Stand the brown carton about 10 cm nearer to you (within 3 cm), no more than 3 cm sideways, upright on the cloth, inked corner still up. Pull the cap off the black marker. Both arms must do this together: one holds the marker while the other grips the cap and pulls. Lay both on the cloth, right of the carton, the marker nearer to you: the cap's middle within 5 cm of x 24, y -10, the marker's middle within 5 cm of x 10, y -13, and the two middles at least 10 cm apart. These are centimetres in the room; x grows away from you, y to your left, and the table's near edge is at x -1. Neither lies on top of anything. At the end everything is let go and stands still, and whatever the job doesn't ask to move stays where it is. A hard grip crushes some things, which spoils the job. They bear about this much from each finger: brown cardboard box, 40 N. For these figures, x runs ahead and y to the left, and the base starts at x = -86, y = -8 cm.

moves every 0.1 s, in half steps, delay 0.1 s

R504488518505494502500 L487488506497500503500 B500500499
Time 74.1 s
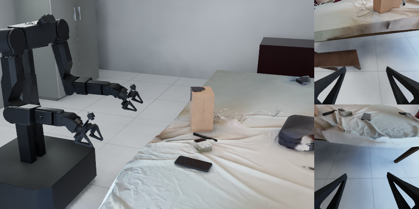C521 R427698638577553465467487407099e313674671 L470699765581555482468516406099e361674809

R508474542510488503500 L479470512496500506500
R516446566513480502500 L464446523492502507500
R520432584518476502500 L456430532490502508500
R526422595519474500500 L456418545493500504500
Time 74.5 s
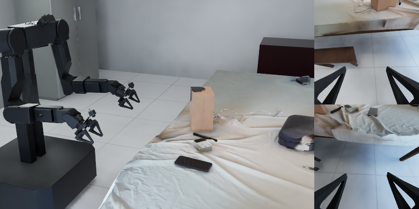C521 R426695646576561477475495403099e314674671 L464695765576561477466508406099e358674811

R529418596519472500500 L453416542491500505500
R534412598518470498500 L450414538491502505500
R533412601521472499500 L450414538491502505500
R528416600522472501500 L450416540492502507500
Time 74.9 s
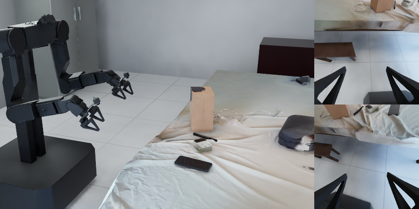C521 R429683662574567501493509401099e319674671 L453683772569567472464497407099e351673817

R529416604521472499500 L450418538492502507500
R528418600519472500500 L450418538491502505500
R527420603522472501500 L447420537492500507500
R526420599522472501500 L448420539494500506500
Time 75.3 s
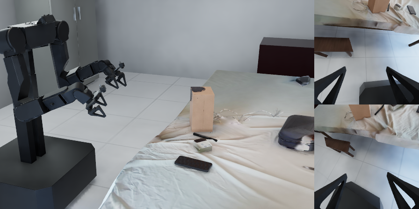C521 R432672678569569522508523403099e328673673 L443671777562570465463487408099e348671822

R526418601522472501500e569478485 L448418535491502505500e501468571
R523422598520472502500e567472473 L449422537494502506500e504458585
R518430589511470502500 L447428537500506506500
R515444567513478502500 L460438524494502502500
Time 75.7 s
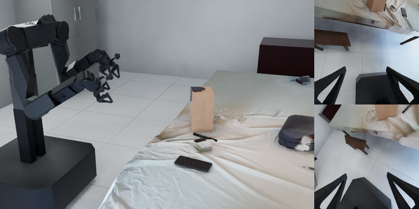C521 R437657700558566548526541413099e342669673 L431657784553574459464475410099e347665835

R513454563513482500500e545476483 L469450521496500501500e502460561
R509478544507490502500e526482478 L480472511e505464558
R504498511494494500500 L491486510509504497500
R503504497 L494496494
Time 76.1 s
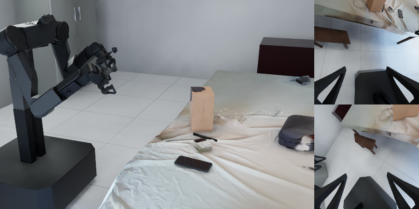C521 R438649710552562559534548419099e349666671 L426649789551574457465473410099e348660843

L496498495
L496498495
L494498496
L497498497
hold
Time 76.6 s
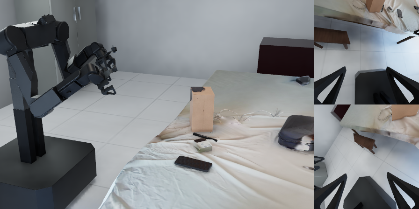C521 R438650709552562559534548419099e349666671 L426649788551574457464473411099e348660844

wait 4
B505501498
B509503497
B514504497
B518505496
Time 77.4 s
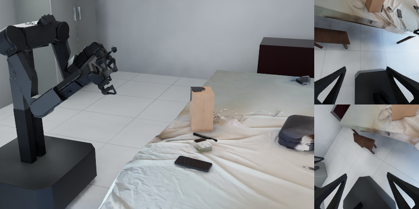C521 R439650709552563558534548419099e350665670 L426649788551574457464473411099e349660843

B519506496
B520506496
B520506496
B520506497
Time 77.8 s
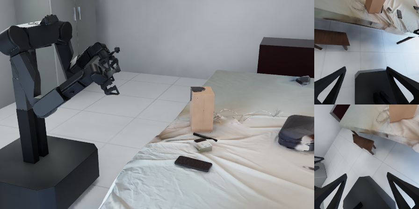C521 R443650707552563558533548419099e354665669 L431649786551574456463473411099e354660842

B520506497
B520506496
B520507496
B519507496
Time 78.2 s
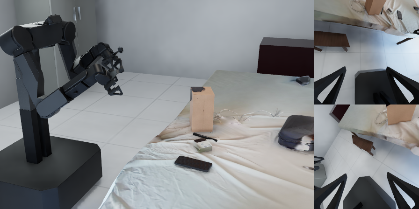C521 R448650706553563557532548418099e358665668 L436649785550574456463473411099e359660842

B519507496
B519507496
B520506496
B520506497
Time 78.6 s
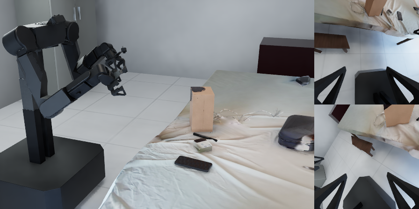C521 R453650704553563557532548418099e363665668 L441649783550574455462473412099e365660841

B520506496
B520506496
B520506496
B520507496
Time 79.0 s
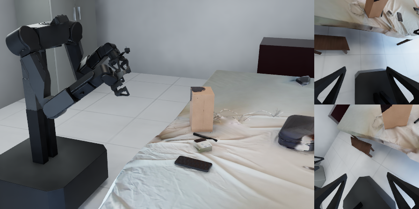C521 R457650703554563557531548418099e367665667 L447649782550574455461473412099e371660840

B519507497
B519507497
B519506496
B520506496
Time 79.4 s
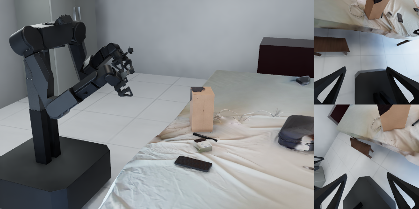C521 R462650701554563556530548418099e371665666 L452649781549574455461473412099e376660839

B520506496
B520506496
B520507496
B520507496
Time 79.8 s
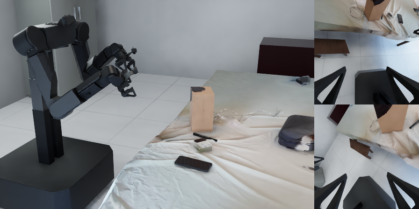C521 R466650700554563556530548417099e376665665 L457649779549574454460473413099e382660838

B519507496
B519506496
B519506496
B519506497
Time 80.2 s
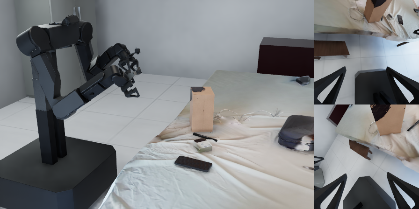C521 R471650698555563555529548417099e380665664 L462649777549574454459473413099e388660837

B520506497
B520507496
B520507496
B520507496
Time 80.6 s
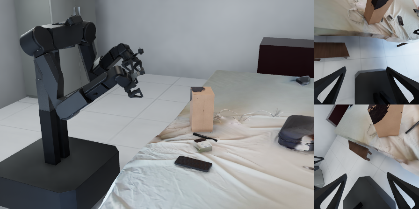C521 R475650696555563555529548417099e384665663 L467649776548574454458473413099e393660836

B520507496
B520506496
B519506497
B519506497
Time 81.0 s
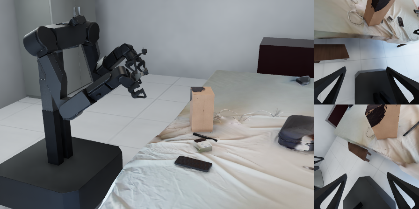C521 R480650695556563554528548417099e389665662 L473649774548574453458473414099e399660835

B519506496
B519506496
B520507496
B520507496
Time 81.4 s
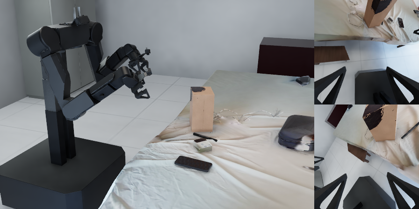C521 R484650693556563554527548416099e393665661 L478649772548574453457473414099e405660834

B520507496
B520507496
B520506496
B520506496
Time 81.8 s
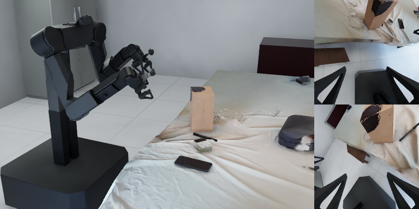C521 R489650691557563554527548416099e397665660 L482649771547574452457473414099e410660833

B519506497
B519506497
B519507496
B519507496
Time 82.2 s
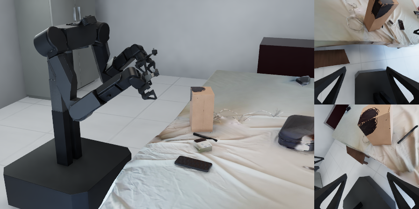C521 R494650689557563553526548416099e401665659 L488649769547574452456473415099e416660832

B520507496
B520506496
B520506496
B520506496
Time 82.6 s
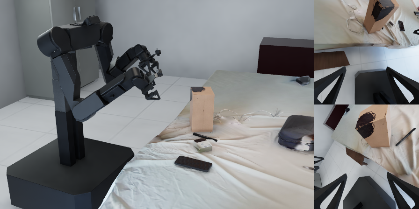C521 R498650687557563553525548416099e406665658 L493649767546574452455473415099e421660830

B519506496
B519507497
B519507497
B519507496
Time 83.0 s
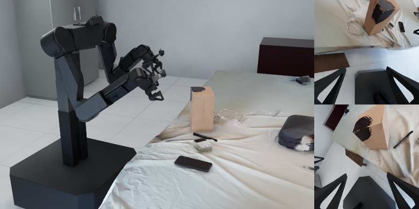C521 R502650686558563552525548416099e410665657 L498649765546574451454473415099e427660829

B520507496
B520506496
B520506496
B520506496
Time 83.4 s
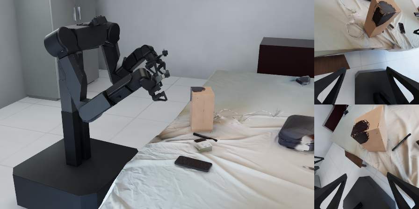C521 R507650684558563552524548415099e414665656 L503649763546574451454473416099e433660828

B520506496
B519507496
B519507496
B519507497
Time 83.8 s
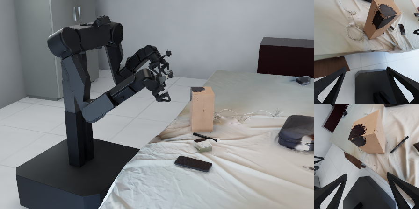C521 R511650682559563551523548415099e418665654 L508649761545574451453473416099e438660826

B519507497
B520506496
B520506496
B520506496
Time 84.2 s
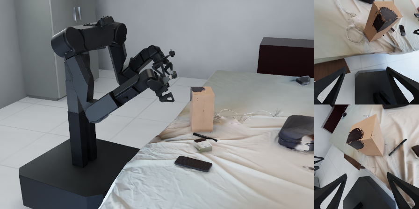C521 R516650680559563551523548415099e423665653 L513649760545574450453473416099e444660825

B520506496
B519507496
B519507496
B519507496
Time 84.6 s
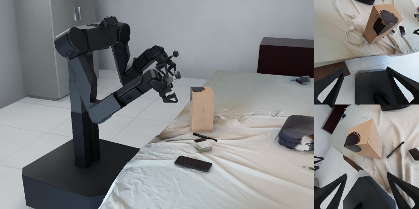C521 R520650678559563550522548415099e427665652 L518649757545574450452473417099e449660823

B519507497
B520506497
B520506496
B520506496
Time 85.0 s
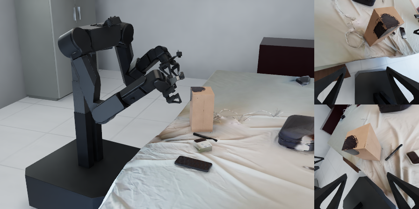C521 R525650676560563550521548415099e431665651 L523649756544574450451473417099e455660822

B520506496
B519507496
B519507496
B519507496
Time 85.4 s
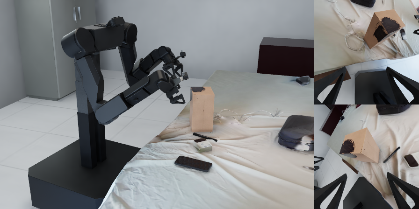C521 R529650674560563549521548415099e435665649 L528649753544574449451473417099e460660820

B519507497
B520506496
B520506496
B520506496
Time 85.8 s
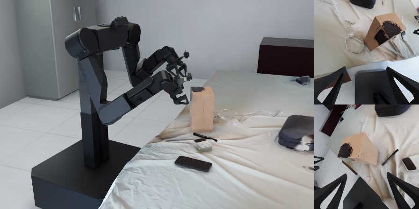C521 R533650672561563549520548414099e439665648 L533649751543574449450473418099e466660819

B520506496
B519507497
B519507496
B519507496
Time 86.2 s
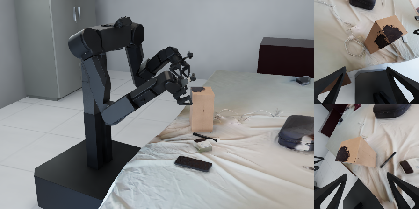C521 R538650669561563549519548414099e443665646 L538649749543574449449473418099e471660817

B519507496
B519506496
B519506496
B520506497
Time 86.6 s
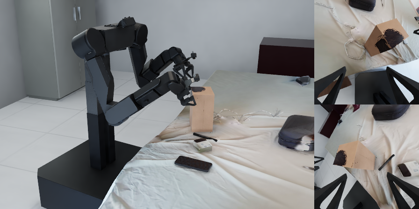C521 R542650667561563548519548414099e448665645 L543649747543574448449473419099e477660816

B520506497
B520507496
B520507496
B519507496
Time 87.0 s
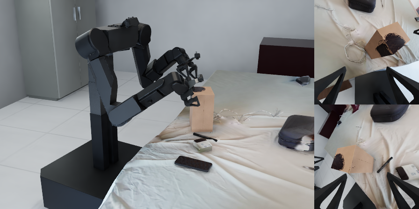C521 R546650665562563548518548414099e452665643 L548649745542574448448473419099e482660814

B519507496
B519506496
B519506496
B520506497
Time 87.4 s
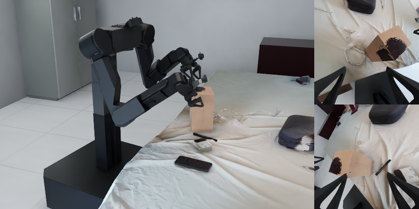C521 R551650663562563547517548414099e456665642 L553649742542574448447473419099e488660812

B520507497
B520507496
B519507496
B519507496
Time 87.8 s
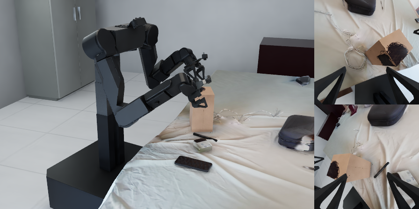C521 R555650660562563547517548414099e460665640 L558649740541574447447473420099e493660810

B519506496
B519506496
B515505498
B510504499
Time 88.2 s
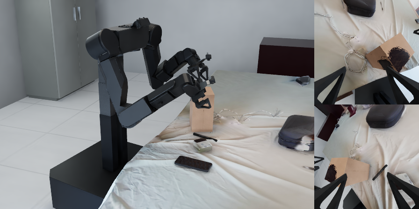C521 R559650658563563546516548414099e464665639 L563649738541574447446473420099e498660809

B505503499
hold
hold
hold
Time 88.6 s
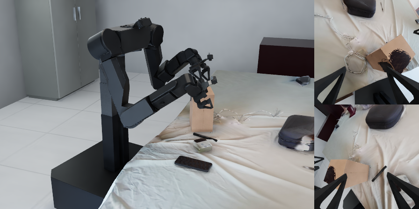C521 R561650657563563546516548414099e465666638 L565649737541574447446473420099e500660808

R500518507503500501500 L496520498
R499536514505500501500 L493540497
R499562522509500504500e468506486 L486568497e461480535
R495584531510500505500e459508483 L487580498501498506500e465474542
R487576517502498511500 L489564504507502508500
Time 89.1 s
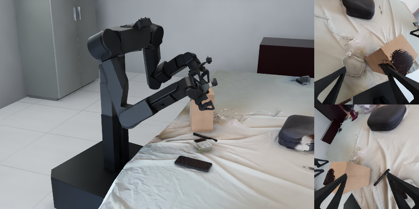C521 R563654661566558548517551416099e463666638 L563655735543571444446471421099e495660809

R489560521503500510500 L497546499505500504500
R497542530 L504534488
R494542532504498502500e485504498 L498534485e509494506
R493534535505498504500e488502496 L499528482e514496503
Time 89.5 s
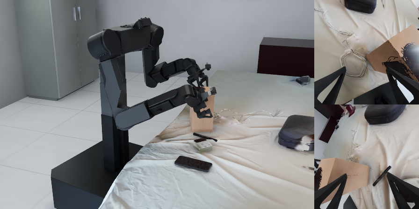C521 R562663663564559548515552416099e459667637 L563663733543572446446472421099e492658812

R493526530 L498522485
R494520518 L504514488
R493518519 L506510487
R493516519 L507506489
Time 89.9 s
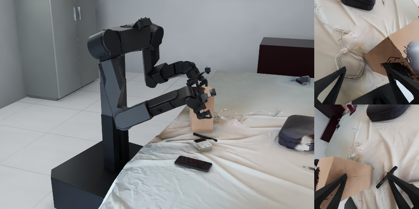C521 R562666668563559550515553417099e459668638 L561666730541573446445472421099e494658811

R493514519 L505510490e518498499
R495512522e495502499 L505510485e518500499
R497510525e497502499 L503510486
R494508520 L508506493
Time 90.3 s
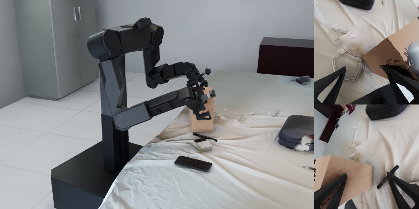C521 R562668670563560549514553416099e458668638 L561667727541573445446471421099e495659810

R496504512 L506506499
R496504509 L507504500
R495504508 L507504500
R495504508 L507504500
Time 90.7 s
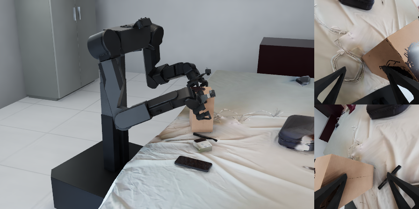C521 R562668671563560549514553416099e458668638 L561667727541573445446472421099e496659810

R495504508 L505504501
R495504508 L503504501
R495504508 L503502501
R495504508
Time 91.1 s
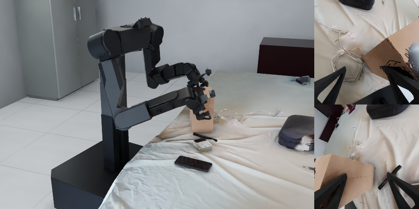C521 R562669671563560549514553416099e458668638 L562667727541573446446472421099e497659810

R496502505
R498502504
R498502504
R498502504
R498502504
R498502504
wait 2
R498494501 L500494500
R498488501 L498488501
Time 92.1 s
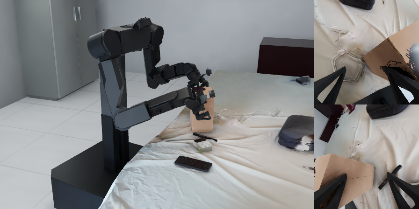C521 R561669671563560549514553417099e458668638 L562667727541574446446472421099e497659810

R498478501 L497476499
R498466501 L495466499
R488462503 L482460501e510486517
R480462505500500493500e490498487 L470462504497502495500e499480526
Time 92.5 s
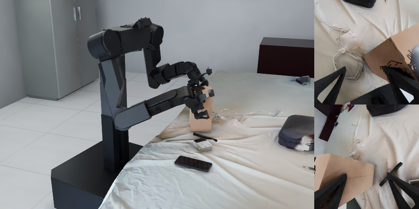C521 R559667672561562550513554417099e457668638 L562666728540575448448472419099e498659810

R460472510499500494500e471504487 L443476511498506497500
R445482517 L423490512
R438484521 L415494518
R444482520 L426490517
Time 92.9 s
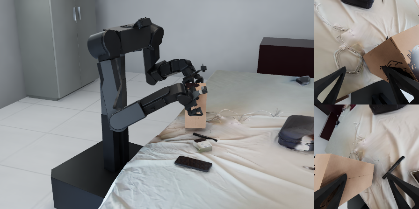C521 R550665675561562550514554417099e452669637 L554663731541575448446473420099e494655816

R464480510500502493500 L446488507
R473486505501502495500e475496482 L455494504
R476494503e479494477 L462496502
R474496507 L458500504
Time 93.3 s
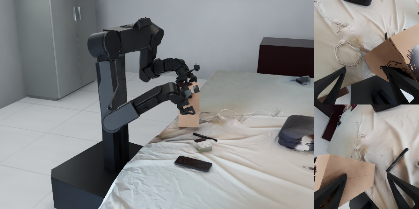C521 R542665678562561550513554417099e444671638 L545663734542574448446474420099e485651820

R485502502 L469504503
R497502499 L479506501
R498504497 L481508500e461506489
R500506496 L484512500e459508487
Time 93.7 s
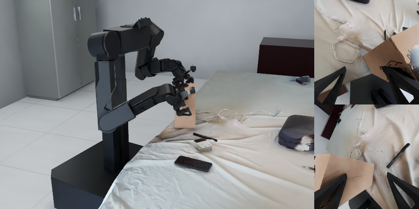C521 R538667679562561550514554417099e440671637 L541665735541574447445474421099e479649822

R501508497 L489514502
R502510496 L491514501
R504512495 L491512501
R504508495 L490506499
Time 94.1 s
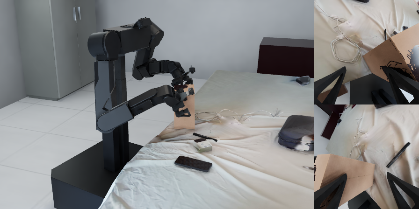C521 R537668680562560550515554417099e438671637 L540667735542573446445473421099e475649821

R504506495 L490506499e479506489
R504506495 L488506500
R504506495 L490504499
R504506495 L490504499
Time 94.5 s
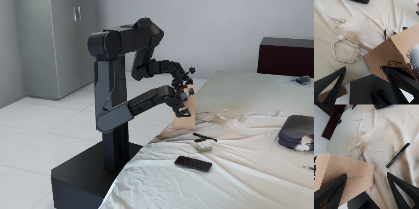C521 R537668679563559550515554417099e438671637 L541667735543573446445473421099e474650820

R504506495 L490504499
R502504496 L491504501
R502500496 L494502501
R502498496
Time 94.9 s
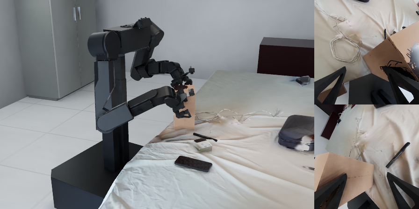C521 R538670679563560550514554417099e438671637 L540668735542573446446472421099e472650820

R502498496
R502498496
R502498496
R502498496
R502498496
R502498496
R502498496
hold
R501498495 L501500502
R502498492 L501500506
R502498480 L502500520
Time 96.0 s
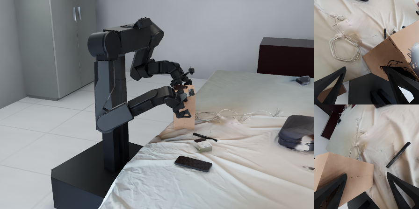C521 R538670680562560550515554417099e438671637 L539668735541573446446472421099e472649821

R503498466 L504500533
R506504452494506506500 L521502543505502504500
R514508442493510511500 L542504547508504509500e539476530
R522504456492512514500 L576504533510506508500e578500513
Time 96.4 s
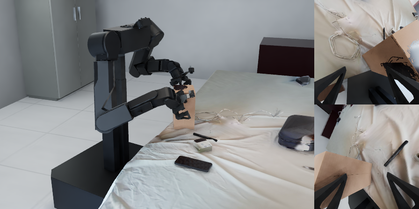C521 R537670677561561551514555418099e437670635 L538668738538573443447467422099e470645824

R524508467491514520500 L592500512505504511500
R523504484493510516500 L589496505504506507500
R523502500496508516500e551484481 L581500495505506509500
R522508501495510519500e555480476 L577504484505506516500
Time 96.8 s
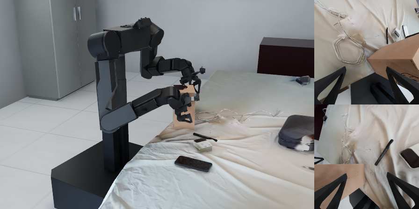C521 R540673669555572542497552415099e444668632 L551668740526578443446462425099e488647824

R521508496490508518500 L582500474502506515500
R520510495491510520500 L581500472504506514500e629474492
R521512504495508522500e559474478 L576504471505508516500e627462493
R526506505495508519500e567466471 L576504475510510513500
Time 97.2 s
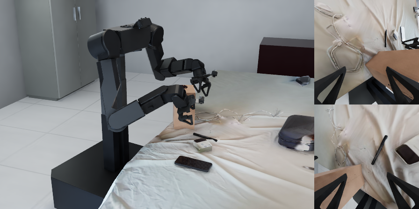C521 R543676668546582535483547414099e453665629 L563668733511580440447454429099e508647820

R525508494491508520500 L573504463506506517500
R522514494492512521500 L563506453504506521500e603474461
R519516500494510520500e559462481 L557504456503504517500e594464469
R524510504494508520500e567452476 L547506465510506513500
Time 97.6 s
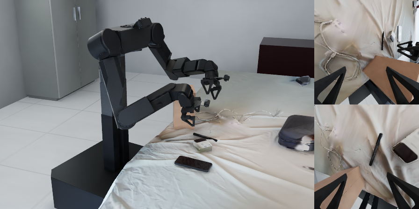C521 R546678668535589530469541414099e464659626 L574669723495580440449447432099e528644812

R524508490487508522500 L534504451506504517500
R522512489491510520500 L525502438501504518500e568482447
R517516501494510520500 L514504426500506519500e567480445
R517516501492510521500e561450489 L518506437507508515500
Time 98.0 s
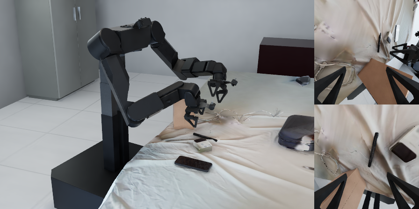C521 R549681666522594524457532415099e476652623 L578669712482580442453442434099e541642802

R521512496491510520500e564442487 L518502433501506518500
R523510488487510517500 L510504428500506519500
R517514497492508517500 L510506440502504515500e549474449
R509518504494506518500 L514502454503502512500e548462464
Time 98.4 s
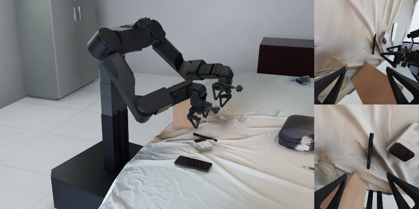C521 R552684666510598519447521418099e486644622 L578670698468576444457435437099e550641790

R511510498494506513500 L522502475508502505500
R511502495495504508500 L521502488503498505500
R509506499495506510500e533462501 L507504481501500506500e525472487
R508510502494508513500e540458504 L504502479e529464487
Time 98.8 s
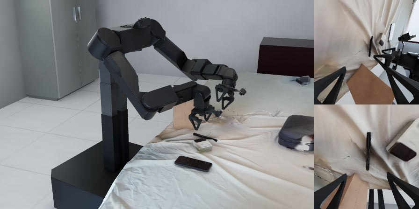C521 R553687666501598518442515420099e491639623 L579670691462574445460433437099e556637784

R516504492489504509500 L519500493506502499500
R515504498495504510500 L523498503
R507508500496506509500 L519502500504496502500
R511508498495506510500e532466511 L512502500e522466501
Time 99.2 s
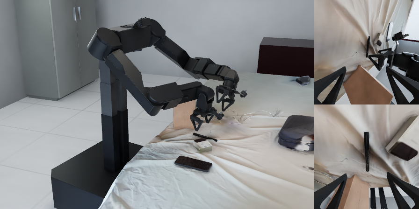C521 R554689666493599514438507422099e497633624 L580670688460574446461432438099e560634781

R511506498494506513500e538456512 L511498498e523460503
R518498487488504507500 L518500515508500493500
R511498495495504503500 L523500523506496494500
L519500516504496495500
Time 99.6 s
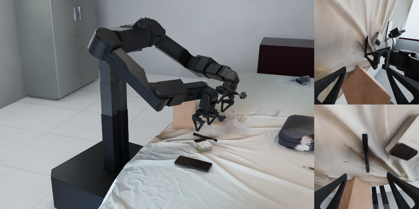C521 R556690665487598513434501425099e502628626 L578670685457572446461431438099e562630780

L518498515
L514498512
R500500504 L509498506
L504502502
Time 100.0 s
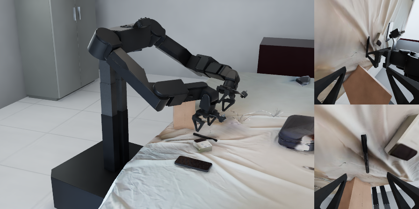C521 R556690665486598512434500425099e502628627 L580670687459574446461432437099e563629781

hold
hold
hold
R500512500499496498460
R499524498499494498460
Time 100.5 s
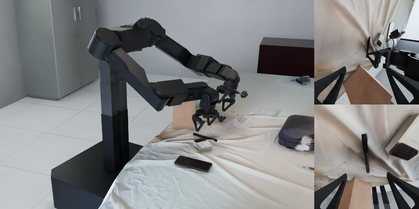C521 R556690665486598512434500425092e502628627 L580670687459574446461433437099e563629781

R496538500500494500460
R492546502501496502477e500508507
R490542506502498503493e501502506
R497528495
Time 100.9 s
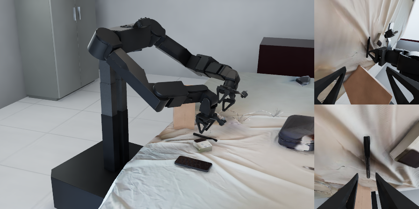C521 R555696666486598512437501422042e502629628 L580670687459574446461433437099e563629781

R498524497
R497520499
R495522503
R494520506e502500503
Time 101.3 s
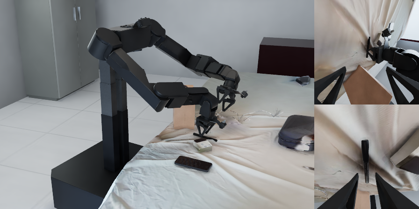C521 R556699664487599510438500422041e502630629 L580670687459574446461433437099e563629781

R494520506e504496502
R498516497
R502510496
R502506499
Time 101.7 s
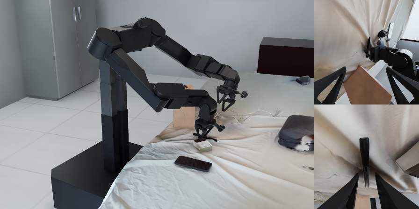C521 R555703665486598511437500422041e503630629 L580670687459574446461433437099e563629781

R502506499
R501506497
R499506498
R501504497
R501504497
R501504497
R501504497
R501504497
R501504497
R501504497
R501504497
R501504497
R501504497500498500460 L500500500500500500460
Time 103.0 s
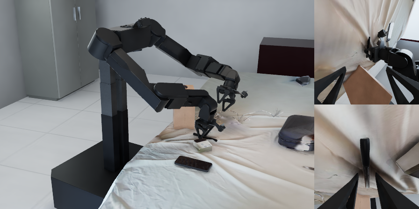C521 R555703665486598511438500422041e503630629 L580670687459574446461433437099e563629781

R501504497500498500460 L500500500500500500460
R497504499500500500473 L500500500500500500460
R498502501500500500489 L500500500500500500476
R498502504500498500489 L500500500500500500492
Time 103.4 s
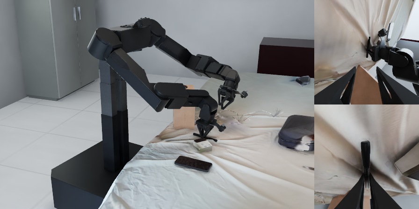C521 R556703665486598511438500422012e503630629 L580670687459574446461433437046e563629781

R498502504500498500489
R498502501
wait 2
R498486501
R498472501
R498456501507500493490
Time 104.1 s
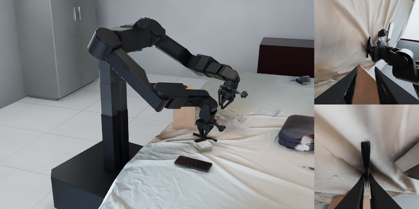C521 R555703665486598511438499421012e502630629 L580670687459574446461433437042e563629781

R503444501515502486490 Le511478503
R503442489522506479490 L497500495500502500500e513476499
R499450487527506474490 L498500497
R492458495533506473490 L482502471499506503500
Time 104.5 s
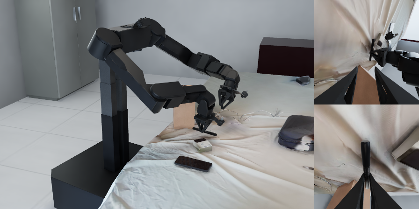C521 R555694666495598519438512422012e497631623 L581670687460575447461434437042e564626781

R484468505535504476490 L469504453499510503500
R487464501532506476490 L458502427497514502500
R494458494529506475490 L447500413495516503500e518500430
R494468494520504483490 L460502438498512504500e515492448
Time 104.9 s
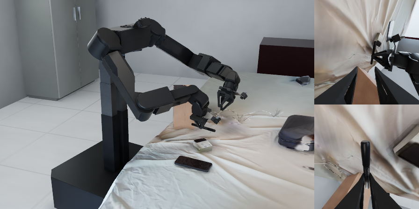C521 R553689667512591539441538429012e484639615 L577670680458575449457434438042e566626776

R491474489520506483490 L464500445499512503500
R490468492526506477490 L460502435498512504500
R487478487518506484490 L458502439497512502500
R485480483518506484490 L457502437497512502500
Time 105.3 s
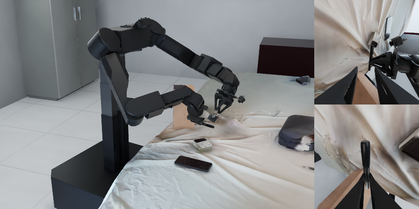C521 R551685667523582552445555437012e473645613 L572671671454575452453434441042e568626767

R490468487525506476490 L459502433498512501500
R485478483518506484490 L462498441498512504500e508490444
R482486483516506488490 L457506444498510504500e505492446
R491474485517506482490 L464516452500508500500
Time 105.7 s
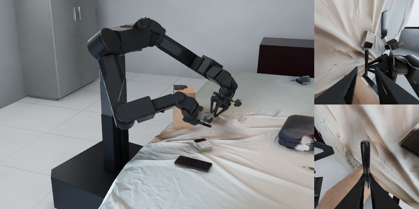C521 R549682666533571562451569447012e462650613 L566671662450574456450433445042e568626757

R489480481513506487490 L463516455499508503500
R490490483507504493490 L460518461498506504500
R499486487506504494490 L470520469
R499484487506504494490 L468524475
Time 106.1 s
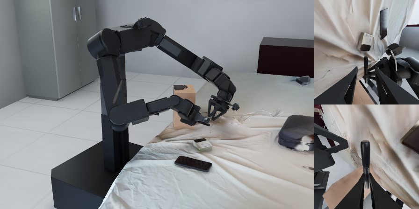C521 R547680666538564566455576453012e456653613 L563673656449575457448434446042e568626752

R496488486504504495490 L464524475
R496492486 L465522481
R498492485 L469520484e497504483
R499490487 L471518483e497502483
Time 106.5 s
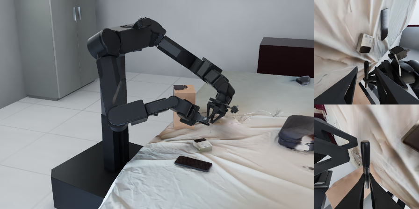C521 R547680666540562568456578455012e454654613 L561676654450575457448434446042e567627749

R501490486 L471516483
R501490486 L473510479
R499494491 L470510478
R500496496 L473508483
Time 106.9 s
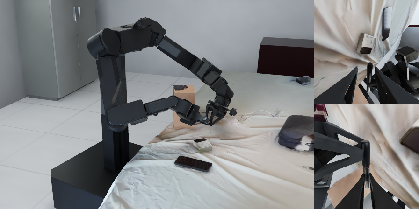C521 R547679664542561567456578456012e454654613 L560679653450575457448434446042e567627748

L477506486
L478506487
L478506487
L476504487
L476504487
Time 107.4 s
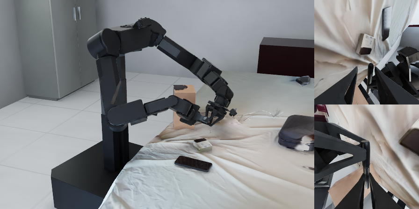C521 R547678664542561567456578456012e454654613 L559679652450575457448434446042e567628747

L480504491
L488504496
L495502499
hold
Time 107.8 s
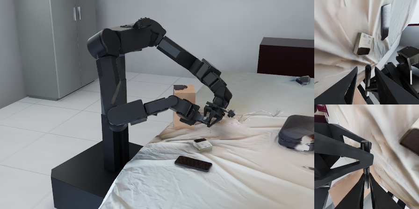C521 R547678664542561567456578456012e454654613 L557680651449574457448433447042e567628746

hold
L497500499500500500460
L497500499500500500460
L497500499500502500472
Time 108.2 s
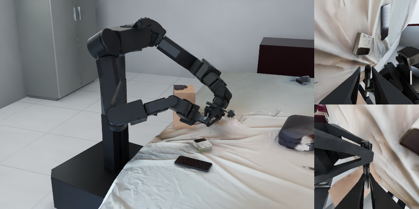C521 R547678664542561567456578456012e454654613 L557680651448574457448433447020e567628746

L502500503500500500488
L504500502500500500488
L504502502500500500488
R498500504 L506502499
R494500506 L510500496
R488498515 L514502492
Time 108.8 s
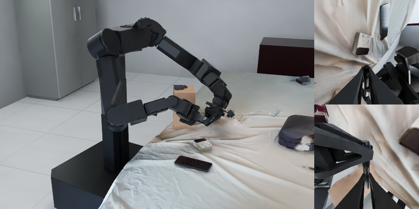C521 R547678664542561567456578456012e453654613 L556680650448574457448433448013e566628746

R484498519 L519500489
R484498519 L520500490
R483496527503494498490 L525500492501494497490
R484494531503494498490 L531498493501494497490
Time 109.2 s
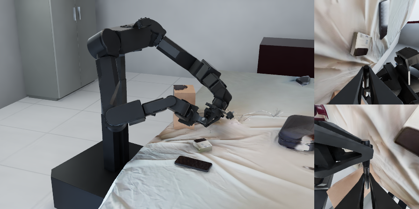C521 R545679664543562566455578457012e452654613 L556680649446573458448432449012e566629744

R488494526 L526496493
R490494522 L524498493
R490494522 L522498494
R494496518 L518498496
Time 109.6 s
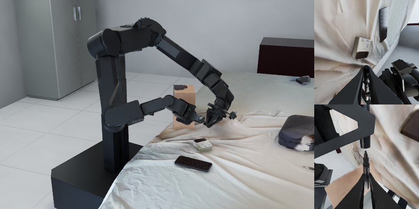C521 R543679667542561567455578457012e450656614 L558680647447573457448432448012e566628742

R496500512 L510492494
R496504509 L506490494
R496504509 L505488492
R496506509 L505488492
R496506509 L503490493
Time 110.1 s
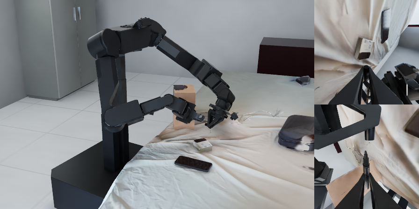C521 R542677668543560567457579457012e450656614 L560681647448574457449433446012e566628742

R496504509 L502494496
R497504507
R500502504
hold
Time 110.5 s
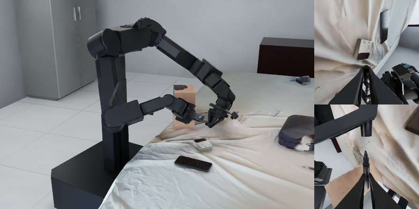C521 R542678668542560568456579457012e450656614 L560680647448574457449433447012e566627742

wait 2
R490506495494500506490 L501506506507502496490
R483510492490502511490 L501512513512504493490
R475508490482502513490 L495518519519508489490
R466512479476502519490 L491524524527512486490
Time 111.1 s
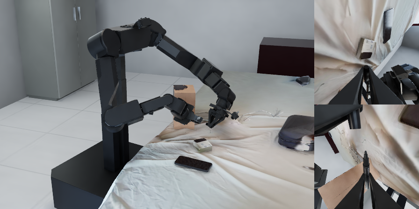C521 R538681669538566565450574454012e450655614 L562682649451578462445438444012e567626741

R465508477475500520490 L487526522528514485490
R468504475474502518490 L486526516526514484490
R469510479475502520490 L489532516526514484490
R468516482475500520490 L493538519528512485490e499470452
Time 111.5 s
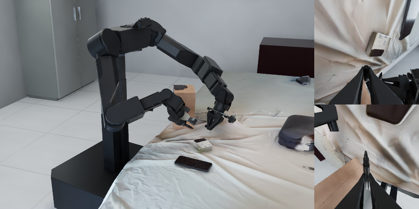C521 R530686665526582551437555445012e453652610 L561687654458589483434457438012e568622735

R474522481475502520490 L497540514527508486490e497472448
R477524481475502520490 L503540512522508486490
R483530484478502518490 L504546510515504493490
R492530486483500515490 L499548510511500498490
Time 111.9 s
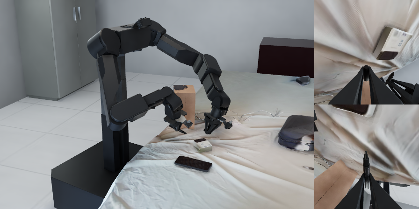C521 R522692662513592536428534439012e458648608 L560694655466594499426473438012e567618727

R498522489489502509490 L502536508
R507518493493502504490 L495532510
R511518495 L494526509e496498490
R509522495 L493524507e498494489
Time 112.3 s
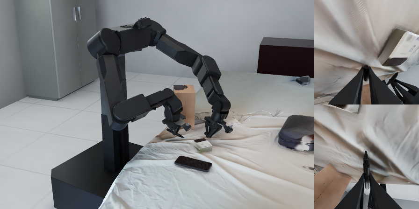C521 R520697661507595530426525437012e460647608 L560699656466594502427475437012e565619724

R504518495497502502490 L497518507
R503514498 L502506499
R503516501
R503518501
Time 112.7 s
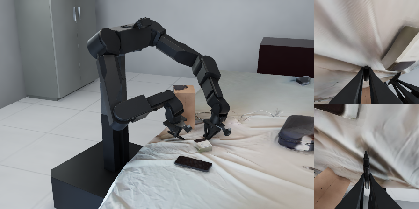C521 R521699660507596529426524437012e461647609 L560702657466594504426476437012e565619723

R500520500
R503516501 L500504500e502488492
R504510500 Le502488492
R504504500 L507500503
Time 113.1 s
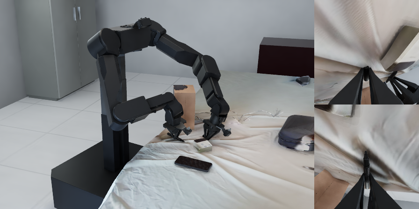C521 R521701660506596529426524437012e460648609 L559702657465594503427474436012e565618722

R505504501
R504502500
R504502500
R503502501
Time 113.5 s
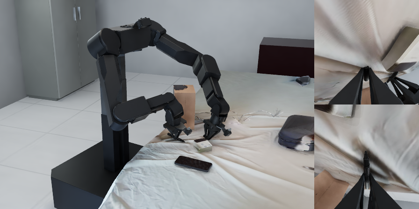C521 R521702660506596528426524437012e460649610 L560702657466594504426476437012e565617722

Re497508507
hold
R499502505
R503498498
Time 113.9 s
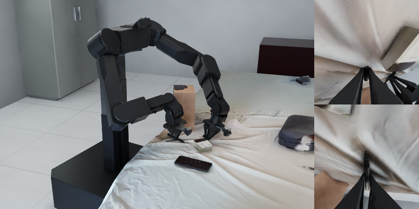C521 R521702660506596528426523437012e460650611 L559702657466594504427476437012e565617722

R504496495
R502496496
hold
hold
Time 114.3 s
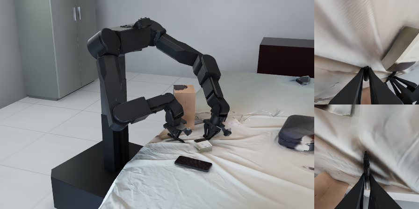C521 R521702660506596528426523437012e460650611 L559702657466594504427476437012e565617721

hold
hold
R500500500500500500521 L500500500500500500520
R500500500500500500521 L500500500500500500520
R500500500500500500517 L500500500500500500517
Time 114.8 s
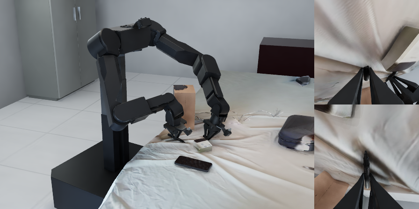C521 R521702660506596528426523437021e460650611 L559702657466594503427476437021e565617721

hold
hold
hold
hold
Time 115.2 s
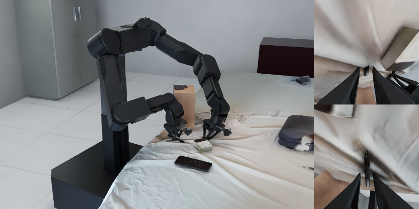C521 R521702660507596528426524437030e460650611 L559702657466594503426475437030e565617721

R501486497 L501488502
R500472496 L504472502
R495448484 L511446510
R498426473 L514428519
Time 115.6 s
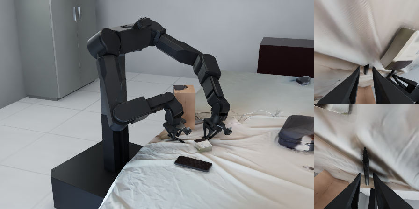C521 R520700660505596529425523438030e460648609 L560699657467594504427476436030e566615723

R492418453 L518422538
R485420448 L514420546
R486432454 L509432541
R489444462 L504442530496504500500e522450540
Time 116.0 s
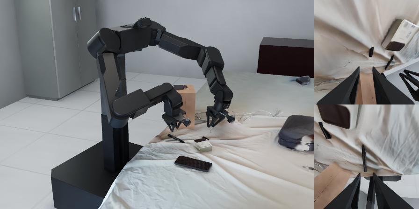C521 R519686652506595529425523438030e460640602 L565686664467594504427477435030e572607731

R493468481 L495468515e511466519
R495486491 L501486509
R497496499 L497500507
R497496499 L495504508
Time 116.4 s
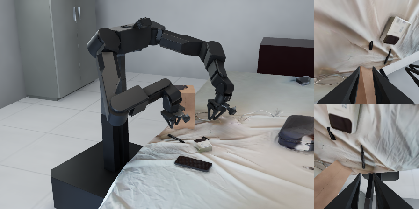C521 R518681649507596528426524437030e459635598 L565679666467594503426476437030e574601735

R497496499 L495504508
R497496499 L495504508
R499496498 L497504507
L496504505
L495504503
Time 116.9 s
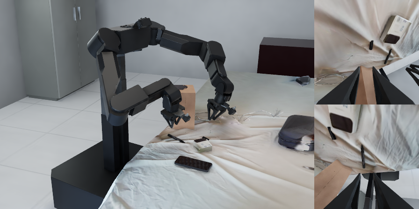C521 R518680649507596529426524437030e459635598 L565679667467594503426476437030e574601735

L497502502
hold
hold
hold
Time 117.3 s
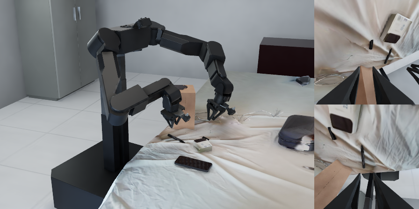C521 R518680649507596529426524437030e459635598 L565679667467594503426476437030e574601736

hold
hold
hold
hold
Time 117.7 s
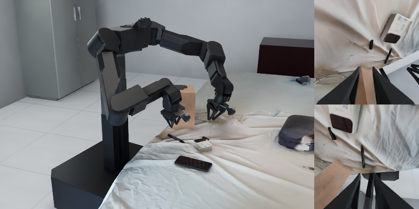C521 R518680649507596529426524437030e459634598 L565679667467594503426476437030e574601736

hold
hold
hold
hold
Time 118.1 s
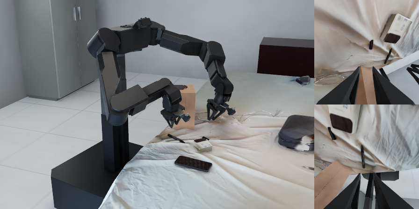C521 R518680649507596529426524437030e459634598 L565679667467594503426476437030e574601736

hold
hold
hold
hold
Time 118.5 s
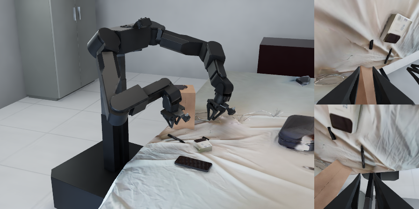C521 R518680649507596529426524437030e459634598 L565679667467594503426476437031e574601736

done
